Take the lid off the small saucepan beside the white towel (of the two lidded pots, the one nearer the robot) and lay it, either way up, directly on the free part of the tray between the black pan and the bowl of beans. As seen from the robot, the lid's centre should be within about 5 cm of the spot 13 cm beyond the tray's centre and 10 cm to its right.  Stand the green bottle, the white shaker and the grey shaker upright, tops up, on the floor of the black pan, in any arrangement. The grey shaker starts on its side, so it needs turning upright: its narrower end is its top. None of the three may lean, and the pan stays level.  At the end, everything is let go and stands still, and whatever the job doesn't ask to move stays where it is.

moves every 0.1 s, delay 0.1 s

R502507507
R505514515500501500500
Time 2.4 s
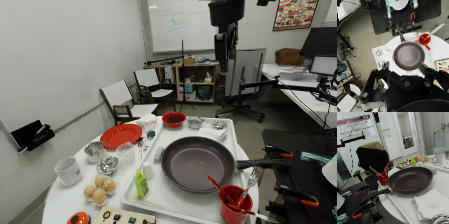C527 R544527360521596519450527418088e646449320

R508523525499503501500
R511529534499504502500
R511529536499504502500
R512530538499505502500
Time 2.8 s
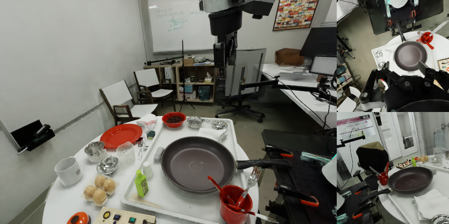C527 R546534367520597516446525420088e646449321

R512530537499505502500
R513531538499506503500
R510523529499504502500
R510523529499504502500
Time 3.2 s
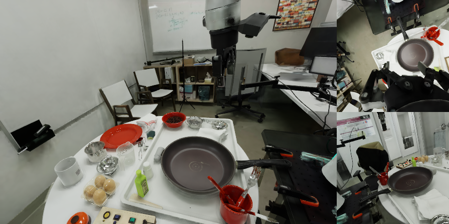C527 R549544377519597513440521423088e644449323

R510524531500505502500
R511528535499506503500
R510522528500504502500
R510524530499504502500
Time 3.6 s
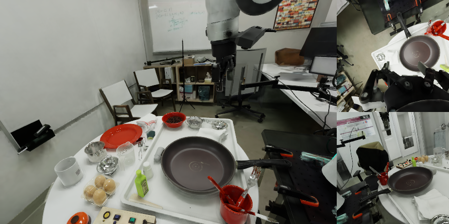C527 R552551385517598510434518427088e642449325

R510525531500504502500
R511529535499505503500
R510522529500504502500
R510524530499504502500
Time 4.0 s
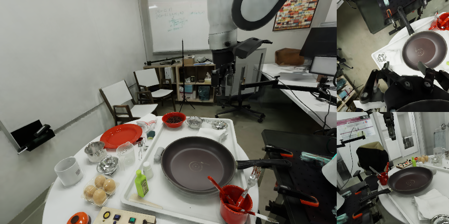C527 R555559393514599508430516431088e639448328

R510525531500505502500
R511529535499506502500
R509523528499504502500
R509525529499504502500
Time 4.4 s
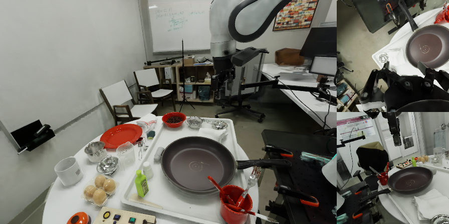C527 R557566401512599506425513435088e635449332

R509527530499505502500
R510531533499506503500
R508524526499504502500
R508526526499505503500
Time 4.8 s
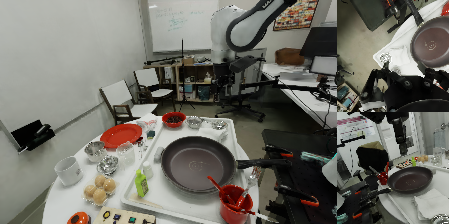C527 R560574409511599505421511439088e630449337

R507528527498505503500
R508531531498506504500
R506524526498505503500
R506526528498505503500
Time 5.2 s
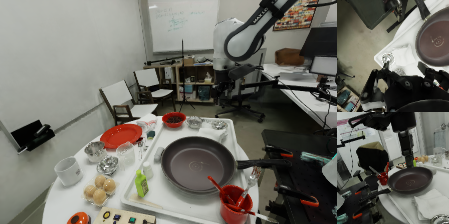C527 R563582416508600503418509444088e625451343

R504528530498506504500
R505532534499507504500
R504525529499505503500
R504528529499505503500
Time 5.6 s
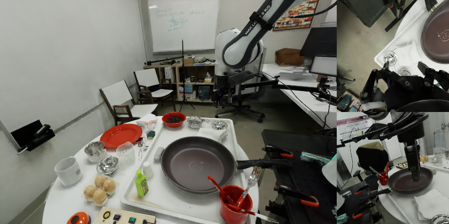C527 R566591423505600502414505449088e620453349

R503529530499505503500
R504533533499506504500
R506535535499506503500
R505535533499504502500
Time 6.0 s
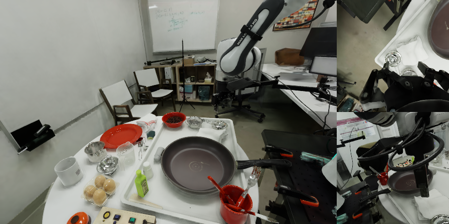C527 R568599430502600501411502455088e615457356

R504531529499503502500
R500522523
R498518519
R497514516
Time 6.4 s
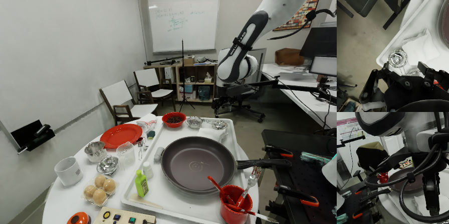C527 R570608436501600500410501457088e610461363

R497512514
R497511513
R497510512
R497507510
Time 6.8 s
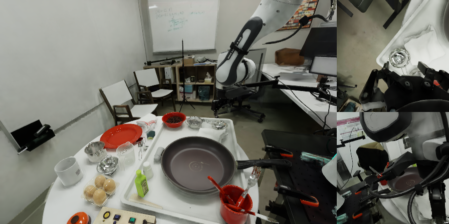C527 R571611438501600500410501457088e608464366

R497507510
R497507509
R497507510
R497505509
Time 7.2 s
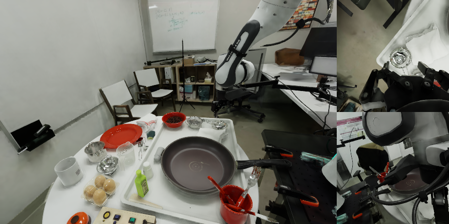C527 R571613439501600500410501457088e608465368

R496503507
R496502506
R496501505
R496500505
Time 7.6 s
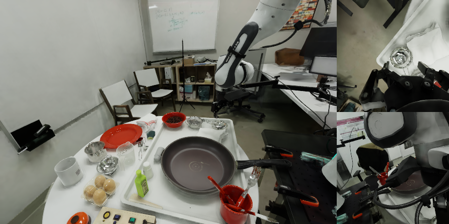C527 R571614440502600500410501457088e607466369

R496500505
R497500505
R498500503
hold
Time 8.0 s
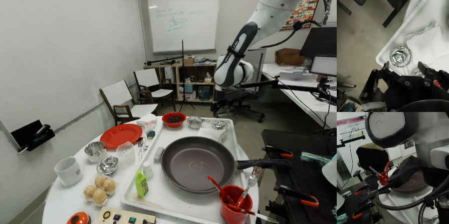C527 R570614441500600500410500457088e607466369

hold
hold
hold
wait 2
R501510501500501500460
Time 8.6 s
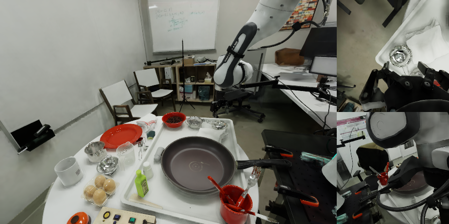C527 R570614441500600500410500457088e607467370

R501518502500501500460
R500519503500500500460
R500521504500500500460
R499520505501500500466
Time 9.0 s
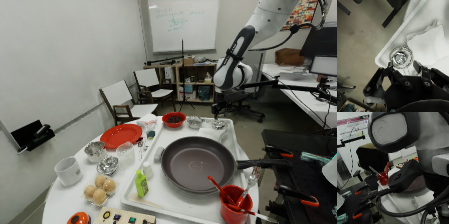C527 R570618441500600499409500458056e606468372

R499518505501500500476
R499515504501500500486
R498513503
R498509503
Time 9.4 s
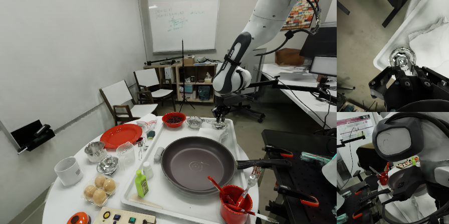C527 R570623441501600499409500458032e604471374

R499508503
R499508503
R500509503
R500508502
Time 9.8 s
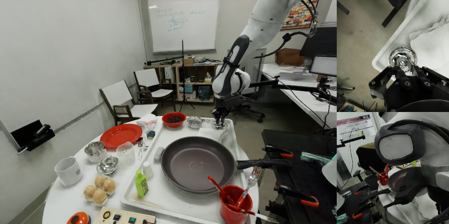C527 R570626442501600499409500458032e603473376

R499505502
R499503502
R499501502
R499500502
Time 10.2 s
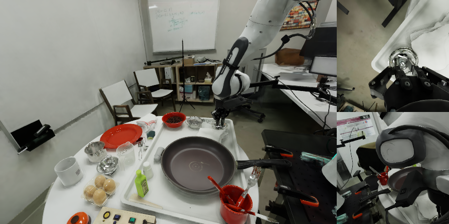C527 R570627442501600499409500458032e603474376

R499500502
hold
hold
R500501500500500500468
R501500500500500500468
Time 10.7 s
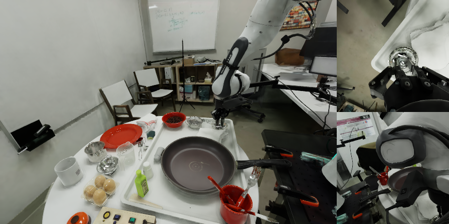C527 R570627442500600500409500458030e603474377

R500500500500500500470
R501500499500500500481
R500501499500500500486
R500501499500500500486
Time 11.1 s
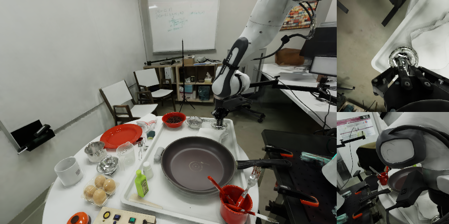C527 R570627443500600500409500458015e603473376

R500501499500500500486
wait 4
R500491499
R500481499
R492464497500501500490
R483448494500503500490
R471449489499505499490
R463456486499508499490
R460468485499509498490
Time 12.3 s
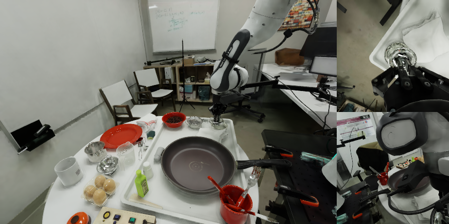C527 R561616441498600500408498460015e603470372

R460481486499509497490
R460489488499509496490
R460492491500510496490
R459495493500510496490
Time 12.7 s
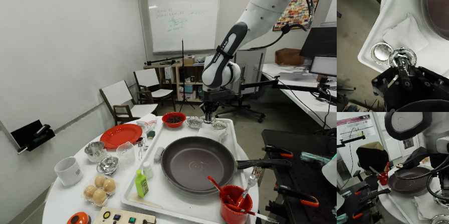C527 R547612436497600500406497467015e600469367

R459497495500510496490
R459498496500510496490
R458498496500510496490
R457498496501510495490
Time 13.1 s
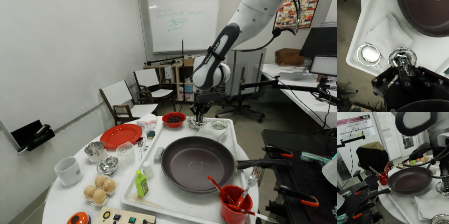C527 R533612432496600499403496476015e594471366

R456497496501510495490
R455497496501510495490
R456497497501509496490
R456497498501509496490
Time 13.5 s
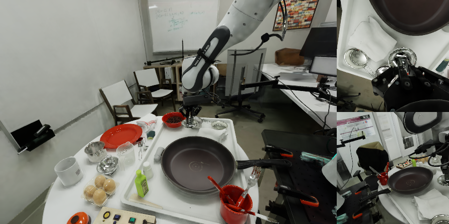C527 R518612428497600499401496484015e588476364

R457499499501510496490
R456501498501510495490
R455503497501510495490
R460514499502510496490
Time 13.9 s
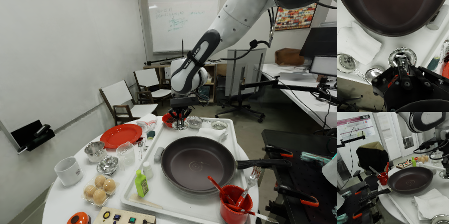C527 R505613425497600498400497491015e582481364

R465525500502510496490
R474528503502509496490
R485531505501507496490
R491527507501506496490
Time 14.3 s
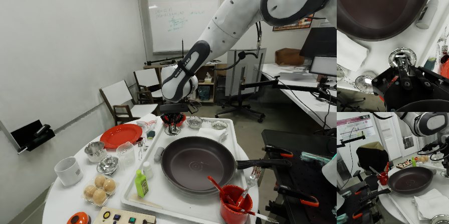C527 R496621423498600499400498498015e576489364

R495522507501505497490
R496515507502504498490
R497511507502503498490
R497508507502503499490
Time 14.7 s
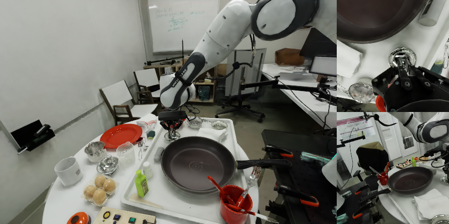C527 R496629423499600498400499500015e573495365

R497506507502503499490
R497505507502503499490
R497505507502502499490
R497504507502502499490
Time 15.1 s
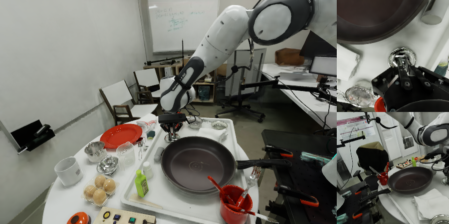C527 R496632423500600498400500500015e572498366

R497504506502502499490
R497502506502502499490
R498501506502502499490
R498501506502502499490
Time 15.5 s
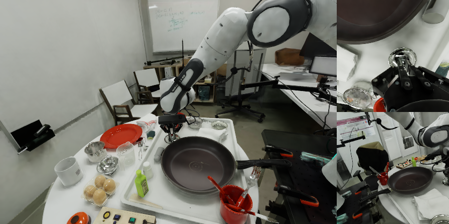C527 R495633424499600498400499501015e571499366

R498501506502502499490
R498501506502502499490
R498501506502502499490
R499501505502502499490
R500501504
R501501502
hold
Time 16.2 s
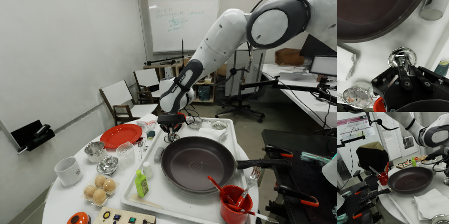C527 R495633425499600499400499502015e571500366

hold
hold
R502501500
R502501500
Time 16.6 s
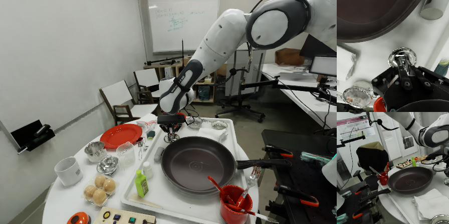C527 R495633425499600500400499503015e571500366

R502501500
R502501500
R502501500
R502500500500500499540
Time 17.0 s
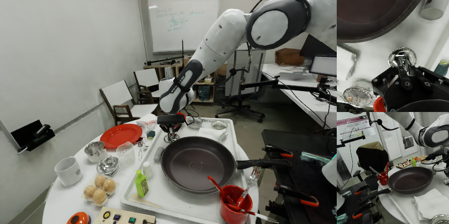C527 R495633425500600500400500503015e571500366

R502500500500500499540
R502490500500500499540
R502480499500500499540
R500460496503503497540
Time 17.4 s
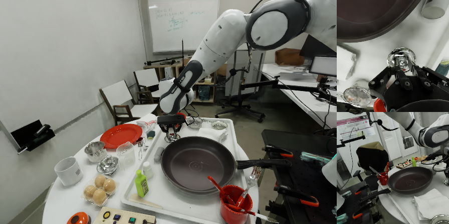C527 R495634426500600501400500503043e570499364

R498441493505505496540
R490434474508508494536
R483434456510510493526
R483451445509510492517
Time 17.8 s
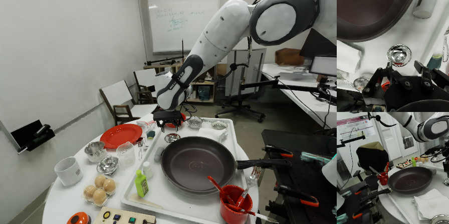C527 R491621424506599509401505510081e569495358

R485468442508509492507
R489481448507508493500
R491488455507508493500
R489490460507508493500
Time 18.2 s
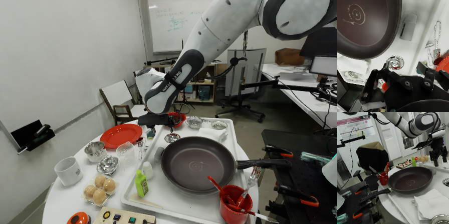C527 R485615406515597518402512519089e566492345

R486492463507507493500
R483494465507507493500
R483496468506506493500
R484498473505505494500
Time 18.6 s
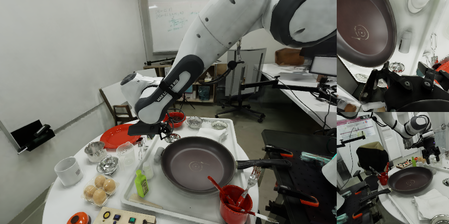C527 R481614394524594524405517527089e563495337

R487497483503503496500
R489497487502503497500
R491497490501502498500
R492496490500502498500
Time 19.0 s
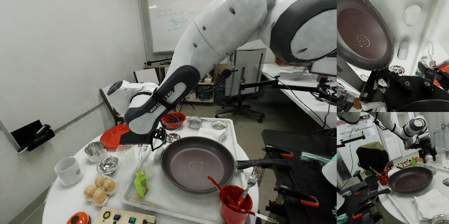C527 R478615388528592528407519530089e561500334

R493496490
R493495490500501498500
R495495492
R495495492
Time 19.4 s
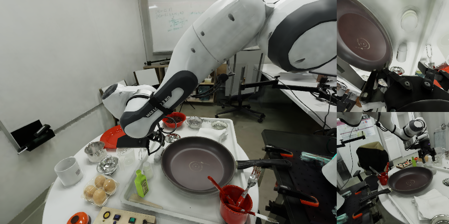C527 R476616386530591529407520532089e560503333

R496495492
R496495491
R496495492
R497494494
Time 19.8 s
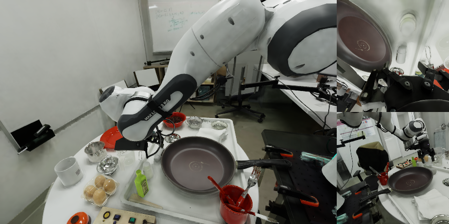C527 R475617384530591529407520532089e559504332

R498494496
R499493497
R500493497
R500494497
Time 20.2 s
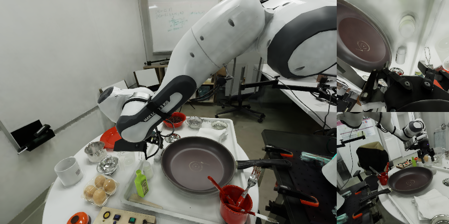C527 R475617384530591530407521532089e559505332

R500495498
R501497498
R501498498
R501498497
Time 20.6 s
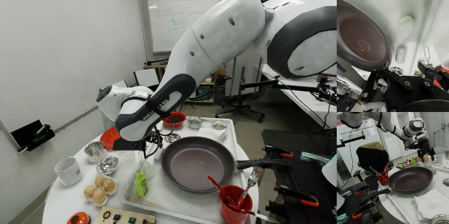C527 R475616384530591529408521532089e559505332

R501499496
R501499496
R501500497
R502500498
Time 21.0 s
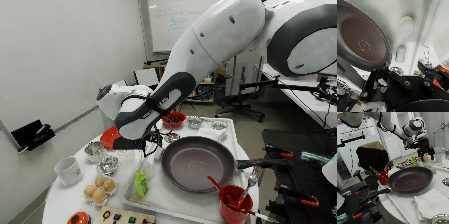C527 R474615383530591528408521532089e559505332

R502501499
R502501499
R502501499
R502501499
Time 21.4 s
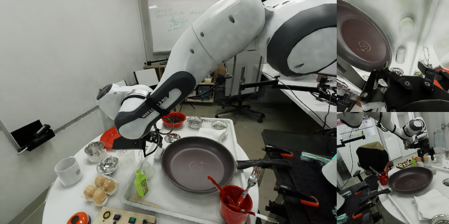C527 R475615383530591528408521532089e559504333

hold
hold
hold
hold
hold
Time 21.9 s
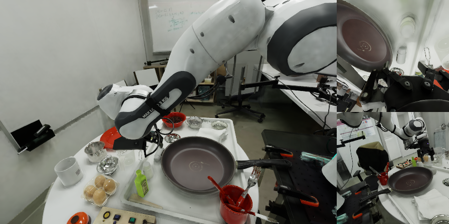C527 R475615383531591527408522532089e559504333

hold
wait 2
R499508503501500499464
R499517505502500497464
R501527507503500495466
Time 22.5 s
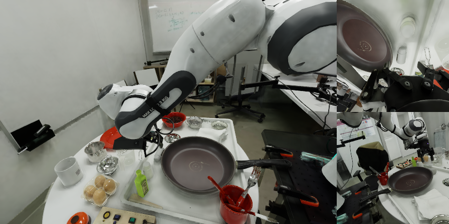C527 R475616383531591527408522532076e559505333

R501533509503500494476
R499534510504500494486
R497530511504500496500
R496524511503500498500
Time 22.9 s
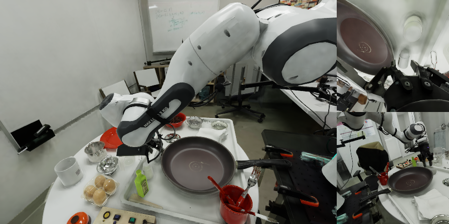C527 R478622383535589528409526532052e558509333

R497524510503500499500
R499526510
R499528511
R500531511
R501534511
R502536511
R502536511
R502536511
R502536511
R502536511
R502536511
R502536511
R502536511
R502536511
R498518508
R494499505
R492499506
R490499507
R491500508
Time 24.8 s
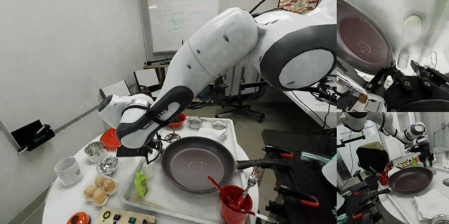C527 R477622383536589528409526532052e557511333

R493502508
R494504508
R495505508
R495505507
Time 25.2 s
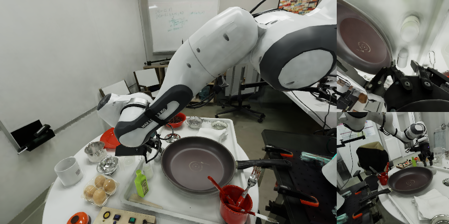C527 R477622383536589528409526532052e557511333

R495505507
R493503507
R491500505
R490496502
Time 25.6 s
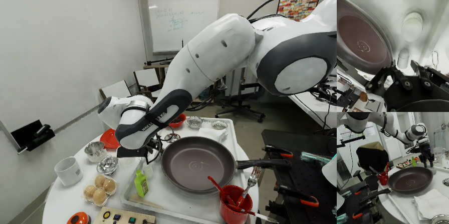C527 R477624385538588530410528532052e557514334

R492494500
R495495499
R498497499
hold
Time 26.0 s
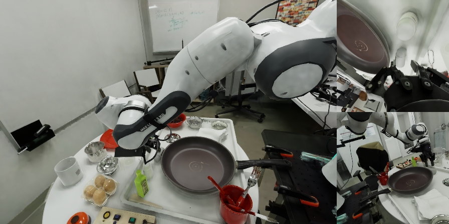C527 R475623385536588531409526532052e557515334

R502501499
R502501499
R502501499
R502500500
R502500500
R502500500
R502500500
R502500499
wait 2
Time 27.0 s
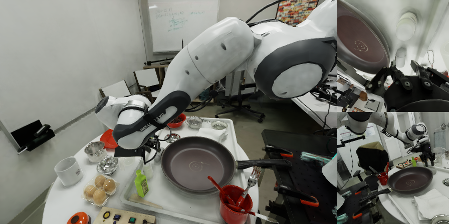C527 R475623385537588530409527533052e557515334

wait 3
R502504500
R503510501
R504514501
R504516502
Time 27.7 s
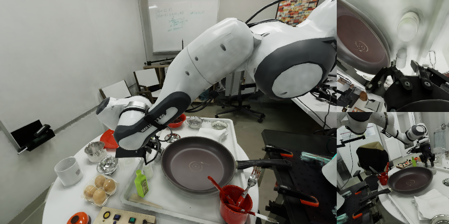C527 R476624385537588530409527533052e557515334

R502514502
R501513503
R500512503
R501513503
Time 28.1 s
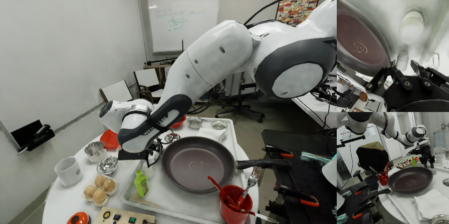C527 R478628385537588530409527532052e556516334

R500512503
R500513503
R501513503
R500512503
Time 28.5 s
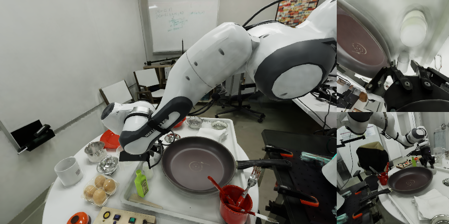C527 R478630385537588530409527532052e556516334

R499510503
R499507503
R498506503
R498505503
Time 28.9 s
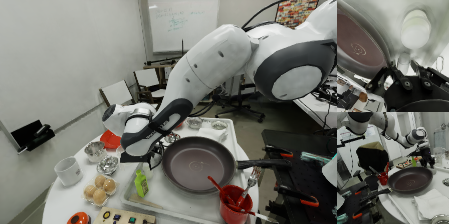C527 R479631386537588530409527532052e556517334

R498505503
R498505503
R498504503
R498502502
R498501501
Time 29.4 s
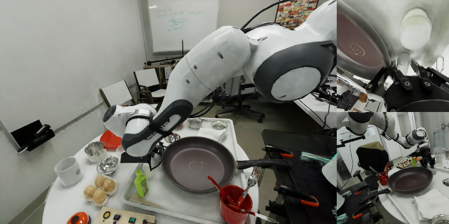C527 R479632386536588530409526532052e556517334

hold
hold
hold
hold
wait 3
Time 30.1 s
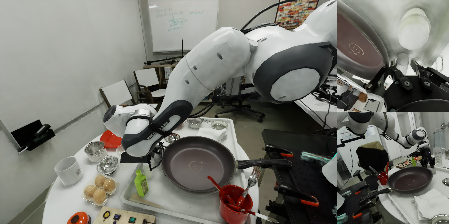C527 R478632386536588531409526532052e556518335

hold
hold
hold
R501499500500501500460
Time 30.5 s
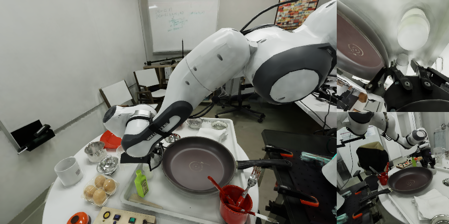C527 R478632386536588531409526532052e556518335

R501499500500501500460
R501499500500500500460
R501499499500500500460
R501499499500500499462
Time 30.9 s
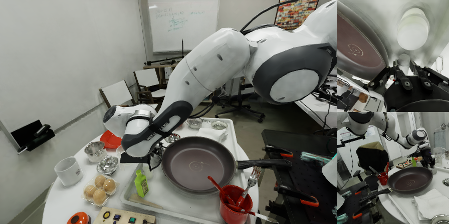C527 R478632386536588531409526533039e556518335

R501499499500500499462
R501499499500500500462
hold
hold
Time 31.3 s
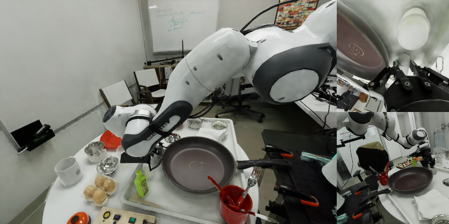C527 R478632386536588531409526533039e556517335

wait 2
R498488500
R496477501499500500490
R493463502494503503490
R492451503489505506490
R494448502482508509490
R497449499477509511490
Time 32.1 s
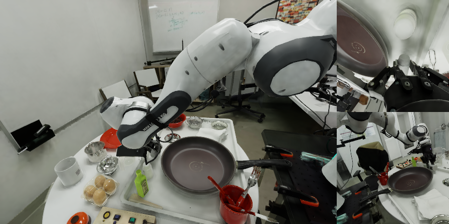C527 R474622387533591525409523535039e558512337

R507455492475509512490
R516460484474508513490
R525469474474508514490
R531476467475507515490
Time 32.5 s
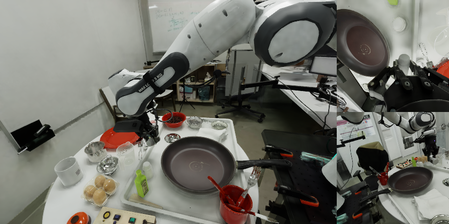C527 R474610387522598500411520540039e563500345

R538483463476507515490
R542488462477507515490
R544491462477507516490
R545492464478507517490
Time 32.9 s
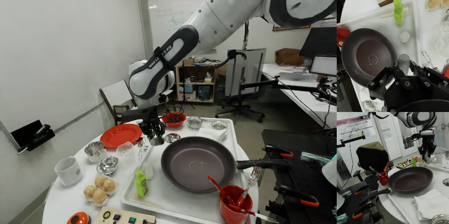C527 R481607378506597475411517543039e572486349

R546492466478508517490
R546491468479508517490
R545490469480507517490
R544491470481507518490
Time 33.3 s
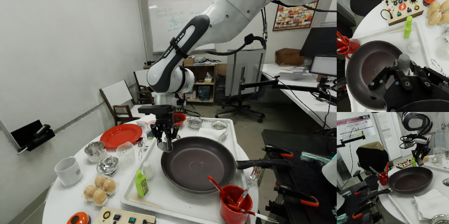C527 R490606369488587452413514547039e581477354

R543492471482507518490
R543494472482507518490
R542499474483507518490
R541503474482507518490
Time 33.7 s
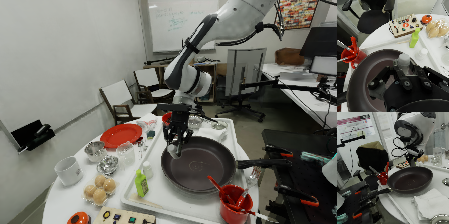C527 R500606360470571437414508550039e588472359

R538510476482506518490
R533517479481506518490
R523526486484506516490
R514532492487505513490
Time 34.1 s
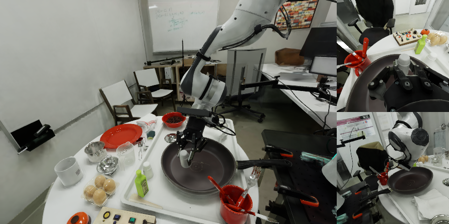C527 R508608354456554428416503554039e591473365

R507533496490504510490
R502526498493503507490
R497522500496502505490
R496518502498502503490
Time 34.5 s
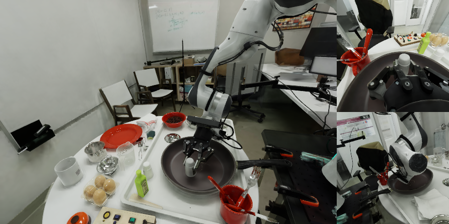C527 R512617352449541424417501556039e589482374

R496515502
R497514502
R499514502
R500512502
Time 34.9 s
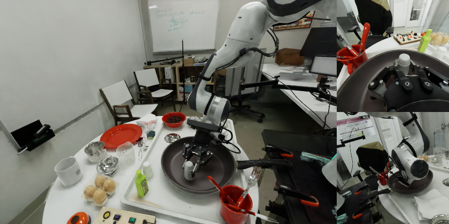C527 R511620352449540424417501556039e587486376

R500513503
R500513503
R501512503
R501510503
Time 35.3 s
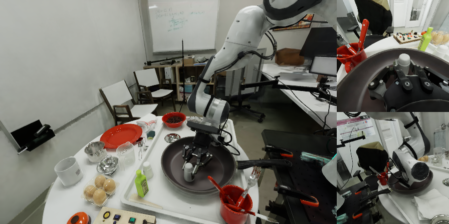C527 R511622351449539424417501556039e587487377

R501508503
R501506503
R501506504
R502505503
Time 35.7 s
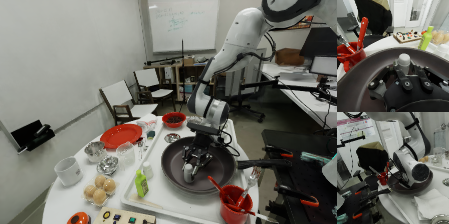C527 R510623351449539424417501556039e586488377

R502505503
R502505502
R502503502
R501502501
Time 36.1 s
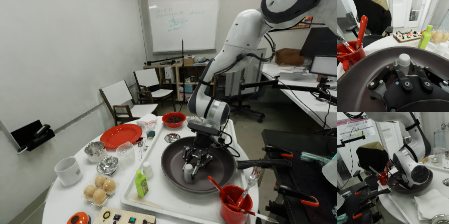C527 R511624352447539424418500557039e586489378

R501502500
R501502500
R501502500500500500540
R501502500500500500540
R501491500501500500540
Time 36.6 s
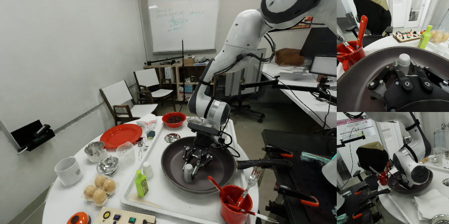C527 R511624352447539425418500557046e587489378

R500479499501500500540
R500462499505499496533
R501447499511499492523
R503438497516499487514
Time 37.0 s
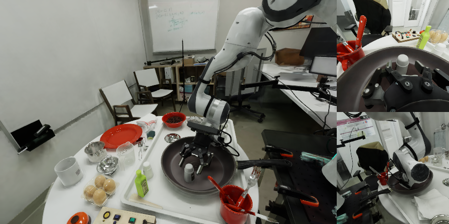C527 R509621354447543427418499558084e588484374

R506433493520499484505
R502436487521498482500
R498440484522499482500
R488453482522499482500
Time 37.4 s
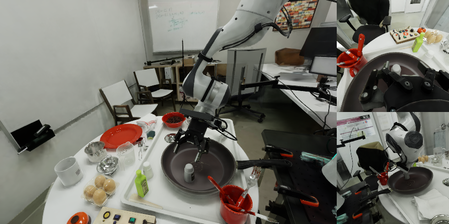C527 R506606354455564438418499557088e593469360

R481464482522500482500
R474477482521500483500
R468485483521500483500
R462492486521501484500
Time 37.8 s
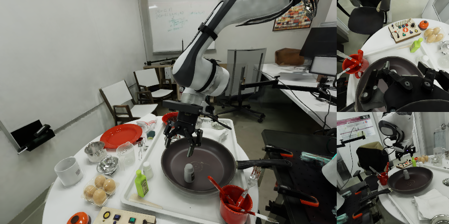C527 R498597349468583455417499556088e595462347

R458495489521501484500
R455499491521502484500
R453503492521502484500
R454507494520502484500
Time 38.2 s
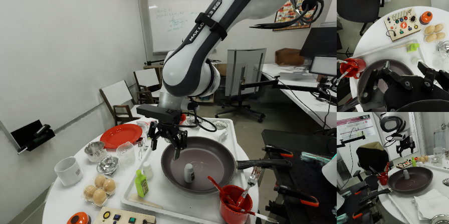C527 R486595345481595475417498556088e589465339

R459508495518502484500
R466508498515502486500
R471507501513502489500
R477505503510501491500
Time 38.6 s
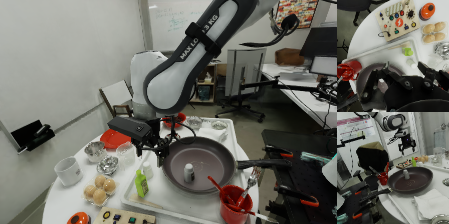C527 R475598341492599490417499556088e581471333

R482503504509501492500
R485501504507501493500
R488500504507501493500
R492499503506501494500
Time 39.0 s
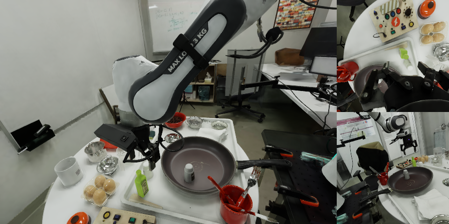C527 R470599341496600495417499556088e576476331

R493499503505501495500
R494499502504501496500
R494499502504501496500
R495499503504501496500
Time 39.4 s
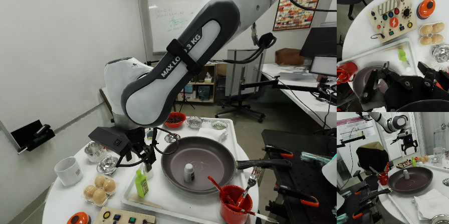C527 R467600340497600497417499556088e574478330

R498498503504501496500
R500497504504501496500
R501496504504501496500
R502495504503501496500
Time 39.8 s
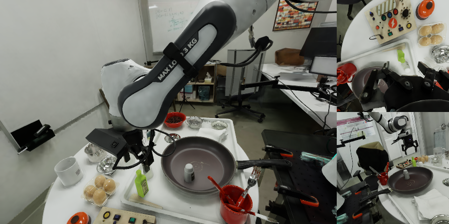C527 R466601340497600497417499556088e572480330

R502495503503501496500
R502496502503501497500
R501498501
hold
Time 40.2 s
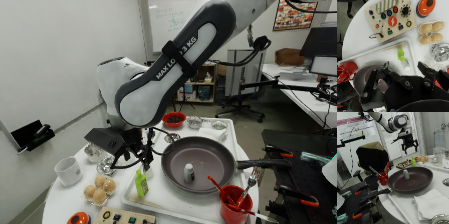C527 R466599341500600500418500557088e572480329

hold
hold
hold
hold
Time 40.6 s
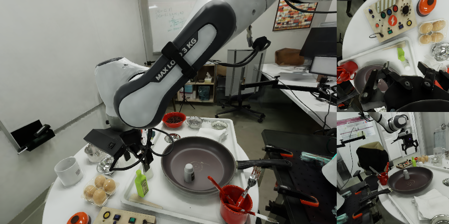C527 R467600341501600501418500557088e572480329

hold
hold
R499508501499500500462
R498516501499500500462
R498517501499500500464
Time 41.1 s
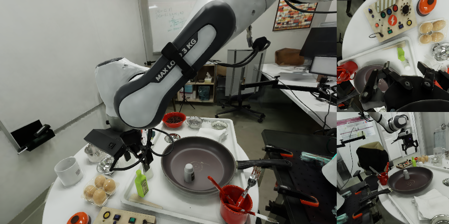C527 R467601341501600501418501557076e572481329

R497519501499500501475
R495518501499500502484
R494516501499500502495
R494514501
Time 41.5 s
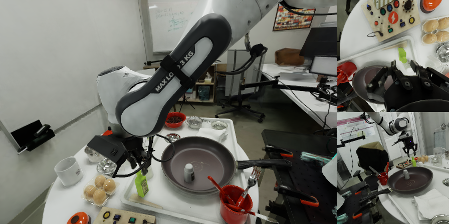C527 R467605341503600501418502557050e570483328

R494512501
R494511501
R494511500499500503500
R495511500498500503500
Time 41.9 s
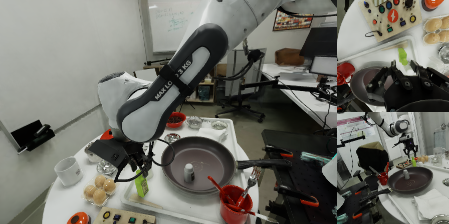C527 R467609342503600502418501557051e569485328

R495508500498500503500
R496505499
R496503499
R496501499
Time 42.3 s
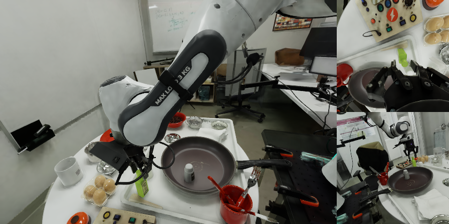C527 R467611342502600502418501557051e568486328

R496501498
R496501498
R497501498
R499502498
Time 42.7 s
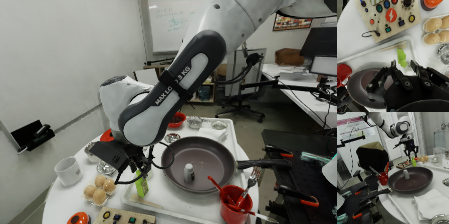C527 R466611342501600501418500557051e568486329

R500501498
R501501498
R501500498
R502500499
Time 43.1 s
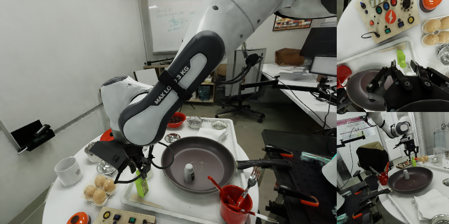C527 R465611342500600500418500557051e568486329

hold
hold
hold
hold
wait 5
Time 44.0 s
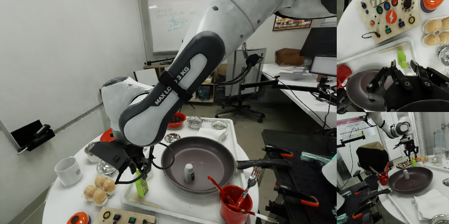C527 R466612342500600500418500557051e568486329

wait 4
R501498500500500500460
R501498500500500499460
R501499500500500499460
R501499500500500499462
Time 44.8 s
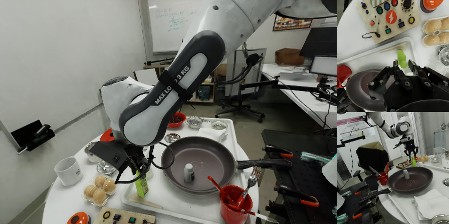C527 R466611342500600500418500557029e568486329

R501500500500500499472
R501500500500500499481
R501500500500500499483
R501500500500500499483
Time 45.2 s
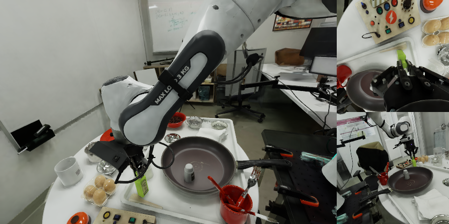C527 R466611342500600500418500557018e568486329

R501500500500500499483
hold
hold
hold
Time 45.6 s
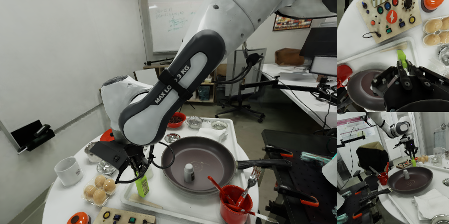C527 R466611341501600499418501557018e568486329

hold
R498490500
R498480500
R501462503
R505447505
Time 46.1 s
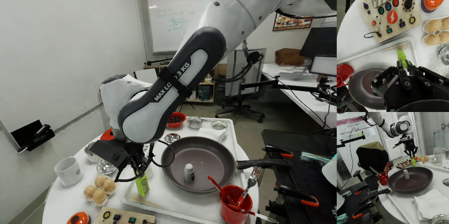C527 R466608341501600499418502557018e570483330

R517450512
R529459518
R539471522
R546485524
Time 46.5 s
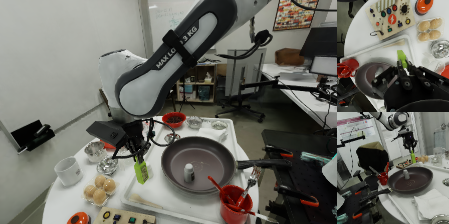C527 R470594346501600499418501557018e576476331

R549493526
R549498526
R535499519502499502490
R534499519502499503490
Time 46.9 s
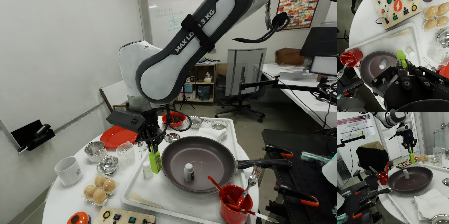C527 R482592352503600498418504558018e582469332

R534498520503499503490
R539499524503499503490
R530498519503499503490
R532497520502498503490
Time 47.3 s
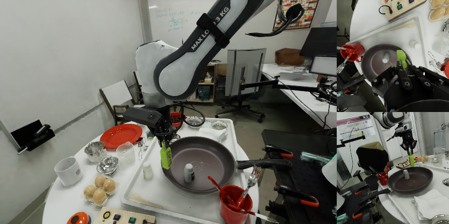C527 R493593359503600498419503558018e589464334

R534497522502498503490
R539497525502498502490
R530497520503499502490
R531497521503499503490
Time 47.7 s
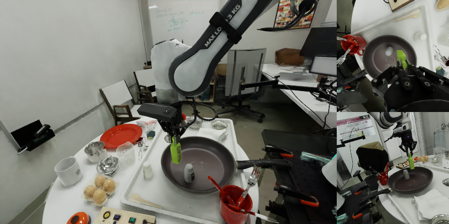C527 R503593365503600498419504558018e594461336

R532497521503499503490
R538497525502498503490
R529497520502498503490
R530496521503498503490
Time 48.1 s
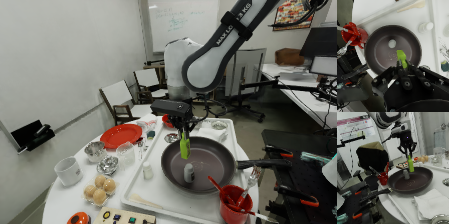C527 R512593371503600497419504558018e600458337

R532497522503499503490
R537498525503499503490
R538506526503499503490
R537513526503498503490
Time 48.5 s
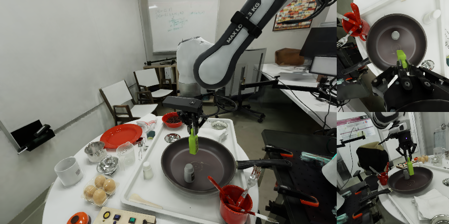C527 R522593377502600498419503558018e604456339

R532517522503498502490
R521523515503498502490
R511524510503498502490
R503525507503498502490
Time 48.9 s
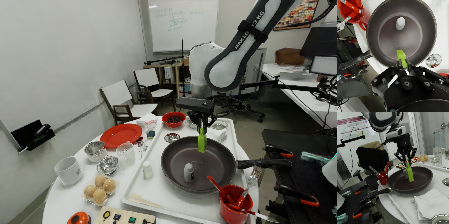C527 R531599382502600498418503558018e606455341

R498523506502499502490
R496521505
R494519505
R493516504
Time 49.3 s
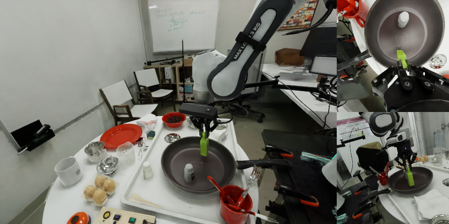C527 R533604382502600499418503557018e603457341

R493515504
R492514504
R492513504
R492513504
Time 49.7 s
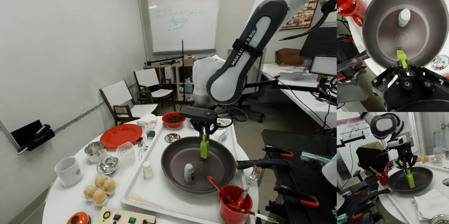C527 R533608382502600499418503557018e600458342

R492510504
R492507504
R491505504
R491504504
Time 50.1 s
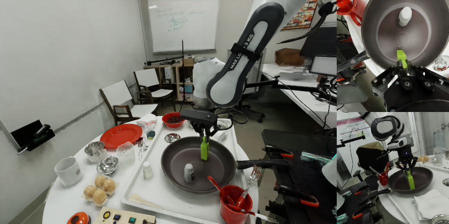C527 R533609382503600499418503557018e599459342

R491503504
R491503504
R493503504
R495503503
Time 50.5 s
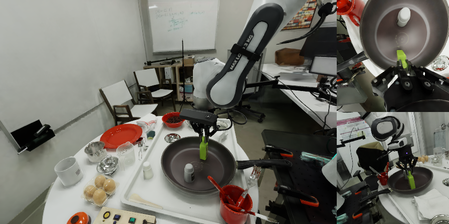C527 R532610382501600499418501557018e598459343

R496502502
R498501501
hold
hold
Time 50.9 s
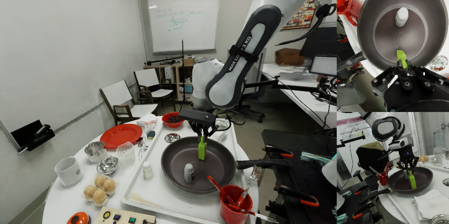C527 R531610383500600500418500557018e598460343

hold
hold
R501501500500500500540
R500501500500500500540
R500490500500500500540
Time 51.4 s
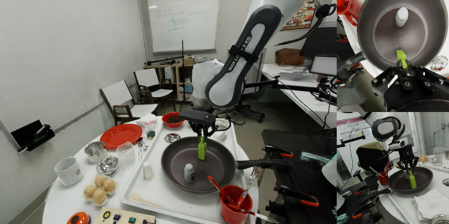C527 R531610383500600500418500557026e598460343

R500478499500500500540
R486462495500500500540
R475448490500500500540
R465451485500500499534
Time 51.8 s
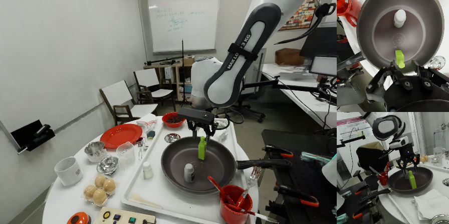C527 R527606383499600500417500556064e599459342

R461461482500501499524
R460474481501501498515
R472485486501501497505
R470492488501501497500
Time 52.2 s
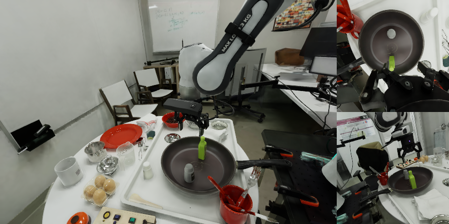C527 R514596377497600499417499556089e599458340

R467496489502502497500
R461498488502502497500
R468498490501502497500
R465498490501502497500
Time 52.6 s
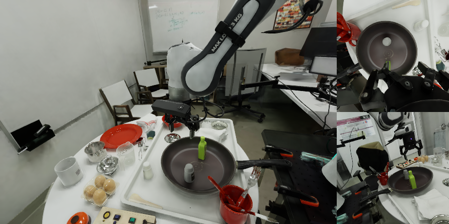C527 R504596373498600499417499555089e594461339

R463498490501502497500
R458497488501502497500
R466496489501502497500
R464501489501503497500
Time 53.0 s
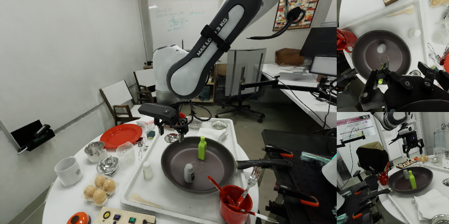C527 R493596370498600499416499555089e588466339

R462505489501503497500
R458508487501503498500
R466506490501502498500
R468511490501502498500
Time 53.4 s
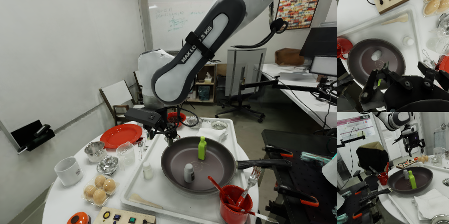C527 R483599366498600499416499555089e581471338

R471513491501503497500
R472514492501503498500
R477510494501503498500
R481509495501503498500
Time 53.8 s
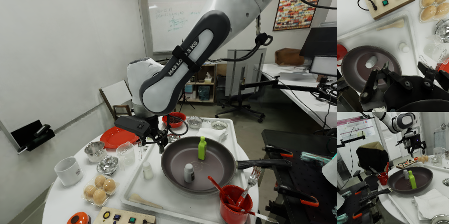C527 R475605364499600499417499555089e575478338

R485506496501503498500
R487505496501503498500
R489503496501502498500
R491502496
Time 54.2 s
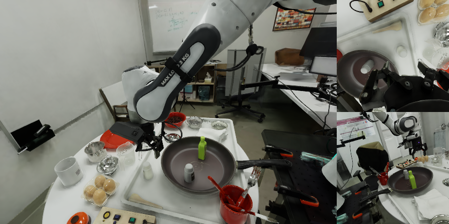C527 R471609363499600500417499555089e571482338

R493499497501502498500
R494498497501503498500
R494498497500503498500
R494499496500503498500
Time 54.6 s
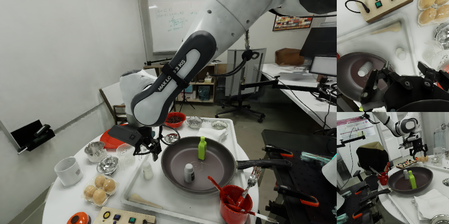C527 R470612363499600499417500555089e569485338

R495498497
R496496497
R498494498
R499492498
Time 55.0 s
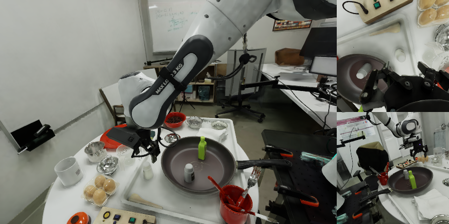C527 R469613362499600499417500555089e568487338

R500491498
R500491498
R500492499
R500494499
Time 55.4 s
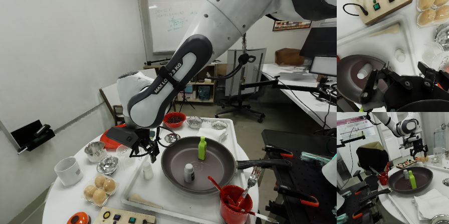C527 R468612362500600499418501557089e568487338

R502496501
R502497502
R503498503
R503498503
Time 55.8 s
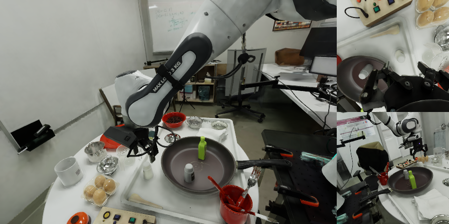C527 R468611361501600499418501557089e568487337

R502498502
R502499501
R502499500
R502499500
R502500500
R502500500
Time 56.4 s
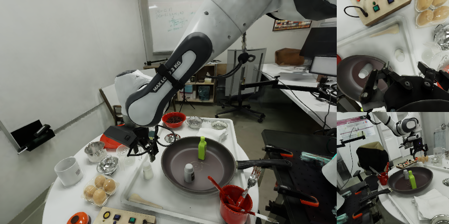C527 R468611362501600499418501557089e568487337

R502501500
R502501500
R502500500
hold
hold
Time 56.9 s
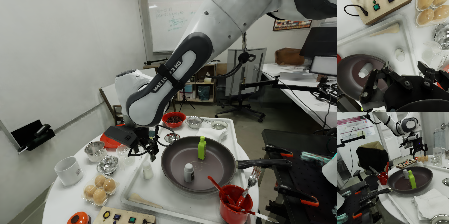C527 R468611362501600500418501557089e568487337

hold
hold
hold
hold
R499509499500500501478
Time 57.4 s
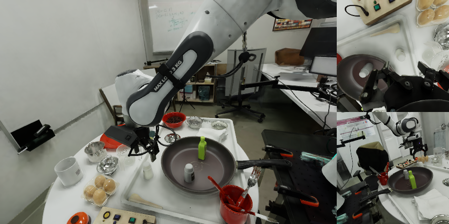C527 R469611362501600500418501557089e568486337

R499516499501500501478
R498525499501500501480
R496530499500500501490
R494532500
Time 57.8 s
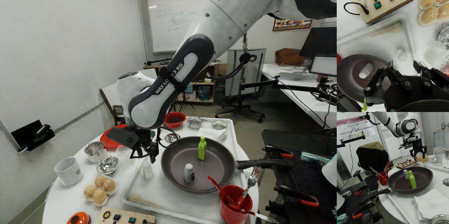C527 R470614362502600500418502557066e568487337

R493526500
R491522500
R490519499
R489517499
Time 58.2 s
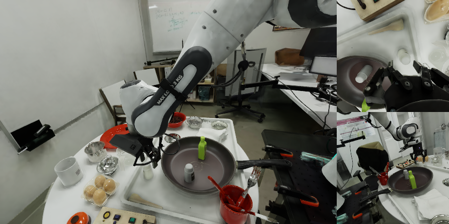C527 R471620362502600500418502557066e566490337

R489517499
R488516499
R488517499
R487517499
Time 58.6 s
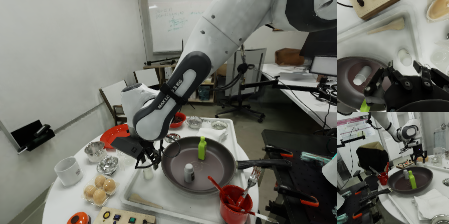C527 R472623362502600501418502557066e565491337

R487516499
R487513499
R486511499
R486509499
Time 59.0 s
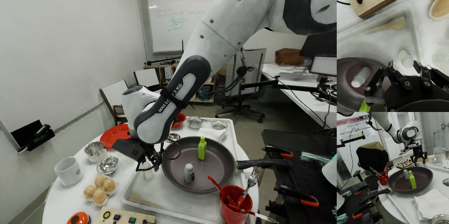C527 R472625362502600501418502557066e565492337

R486508499
R487508498
R489508499
R492506499
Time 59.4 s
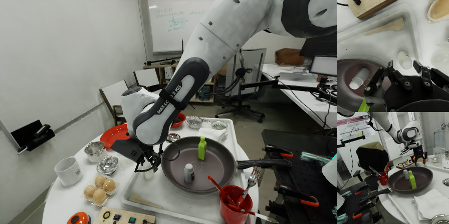C527 R470626362501600501418501557066e564494337

R495504500
R497501500
hold
R501498499
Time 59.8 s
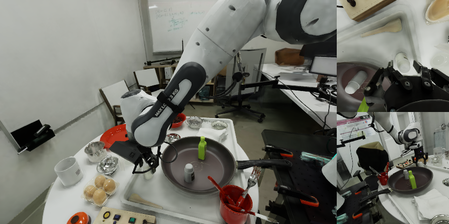C527 R468627362500600500418500558066e563496338

R502498499
R503498499
R503498499
R503498499
R503498499
R503498499
R503498500
R503498500
R503498500
R503498500
R503498499
R503499499
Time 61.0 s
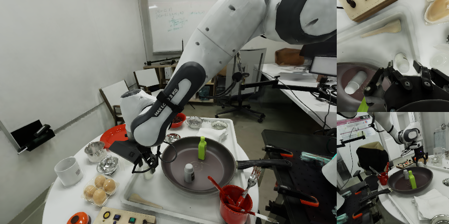C527 R468627362500600500418500557066e563496338

R503499500
R502499500
hold
hold
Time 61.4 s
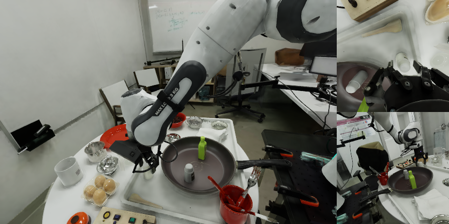C527 R468626362500600499418501557066e564495338

hold
R500501500501500500460
R500501500501500500460
R500501500501500500460
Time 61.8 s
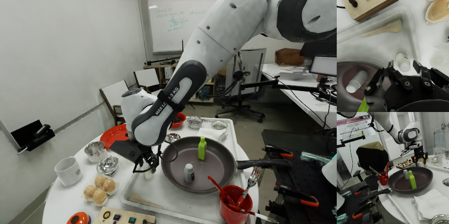C527 R469627362501600499418501557054e564495338

R499500500501500500460
R499500501501500500460
R499500501501500500462
R499500502501500500462
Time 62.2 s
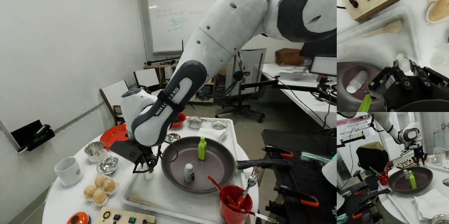C527 R469627361501600499418501557038e564495338

R499500502501500500462
hold
hold
hold
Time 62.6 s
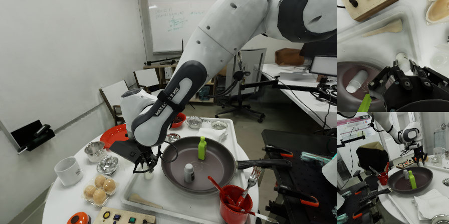C527 R469626361501600500418500557038e564494337

hold
R499491500
R499481500
R503463502
R508447502
R523449507
R536456510
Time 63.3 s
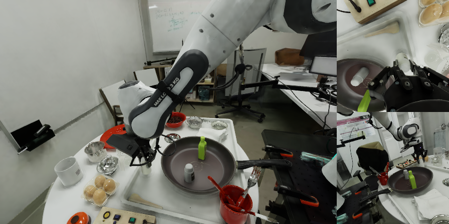C527 R467618362499600500418499557038e566490337

R545468512
R552482514
R554490515
R553495516
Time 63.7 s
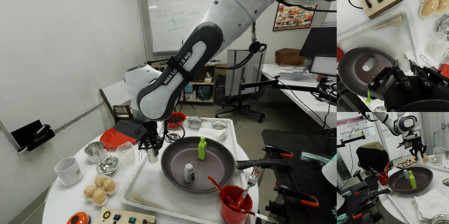C527 R479608367501600500419501558038e574479338

R553497517
R552498517
R551497517
R548504516
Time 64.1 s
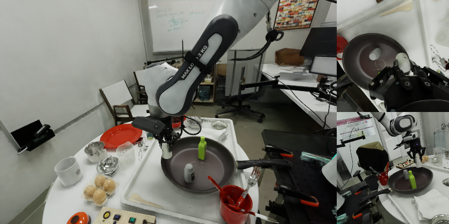C527 R494608372502600500419502559038e580472339

R545511515
R538515512
R526521508
R515523505
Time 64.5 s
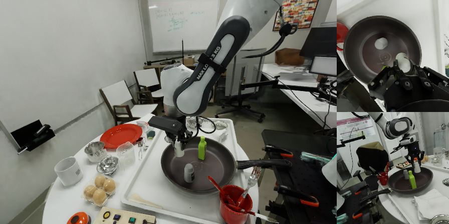C527 R505612376502600500419502558038e584469341

R506523502
R500521501
R497521501
R495519501
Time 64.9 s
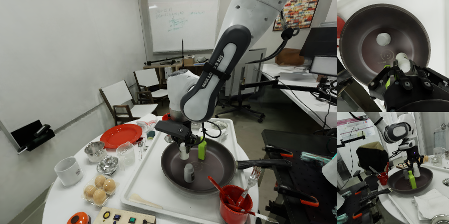C527 R509618377502600501418501558038e582471342

R494517501
R493516500
R492515500498499502490
R492515500498499502490
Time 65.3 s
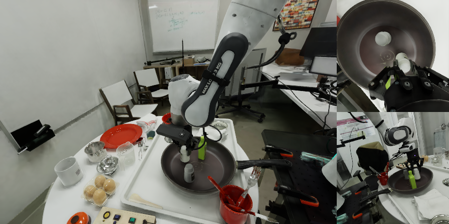C527 R510622377502600501418501558038e581472342

R491515501498499502490
R490512501498499502490
R489509501499499502490
R489507501499499503490
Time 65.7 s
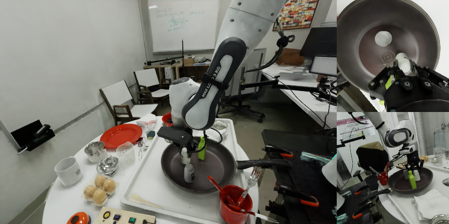C527 R511624377503600501418502558038e580474343

R489505501499499503490
R489505501
R490505500
R491505501
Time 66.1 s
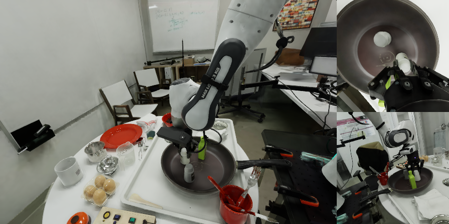C527 R509625377501600501418500557038e579474343

R494504502
R496503501
R498501501
hold
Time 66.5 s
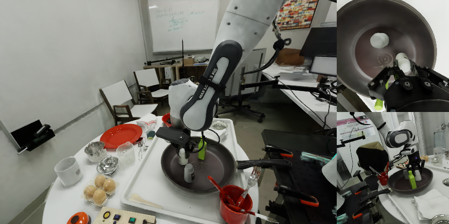C527 R508625377500600500418500557038e578475344

hold
R501501499
hold
R501501499500500499537
R501501499500500499537
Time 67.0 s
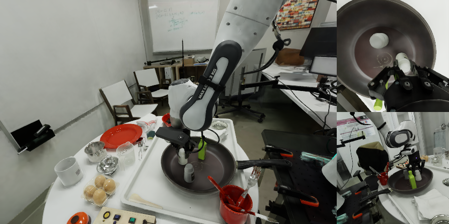C527 R507625378500600500418500557038e578475344

R501491499500500499537
R501480499500500500530
R500461500500500500520
R502445499500500500511
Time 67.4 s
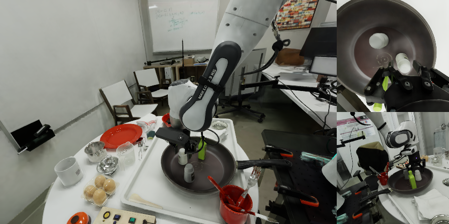C527 R507624378499600500418499557073e580474344

R505435499
R508433499
R512441498
R515451498
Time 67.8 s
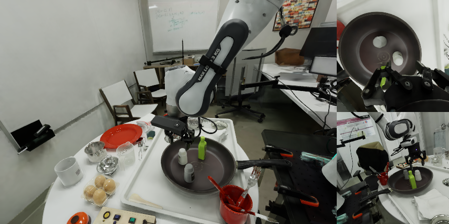C527 R504609378498600499418499557076e585468343

R517467497501501497500
R517480498501501497500
R516488498502501497500
R515492499502501497500
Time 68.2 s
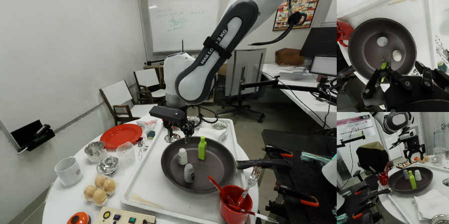C527 R504603378498600498417499556076e590465341

R514492499502501497500
R514491499502501497500
R511491499
R508491498
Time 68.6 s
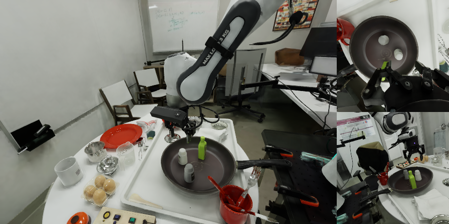C527 R506602378500600500417500556076e591464341

R505494499
R502497499
hold
R499502501
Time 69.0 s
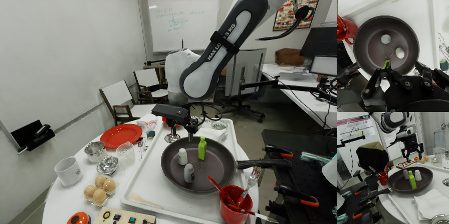C527 R508600377501600500418501557076e593462340

R499503501
R498503501
R498502501
R498502501
R498502501
R498502501
R498502501
R498502501
R497502501
R497501501
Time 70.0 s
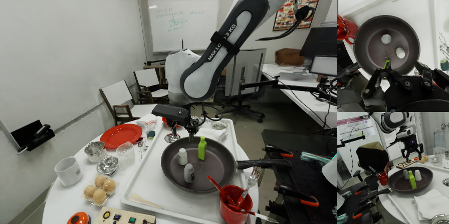C527 R508601377501600500418501557076e593462340

R497500501
R497500501
R497500501
R498500501
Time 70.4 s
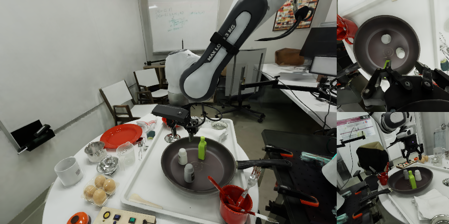C527 R508601377501600500418501557076e592463340

hold
hold
hold
hold
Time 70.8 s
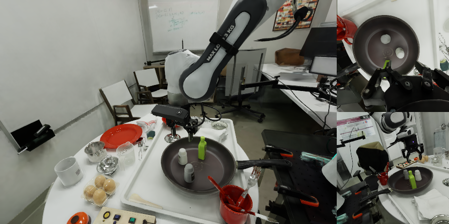C527 R508601377501600500418501557076e592463340

hold
hold
hold
hold
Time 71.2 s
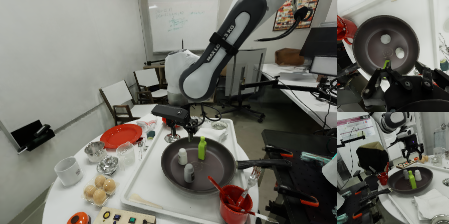C527 R508601377501600500418501557076e592463340

hold
hold
hold
hold
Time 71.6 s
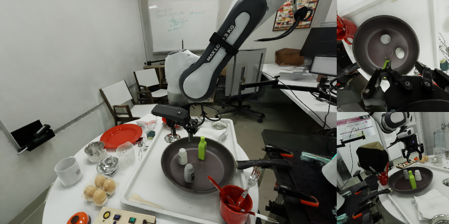C527 R508601377501600500418501557076e592463340

hold
hold
hold
hold
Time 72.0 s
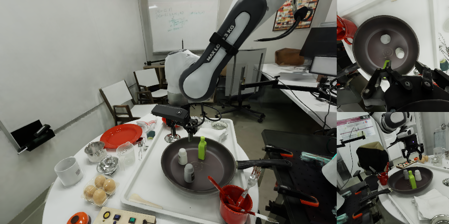C527 R508601377501600500418501557076e592463340

done
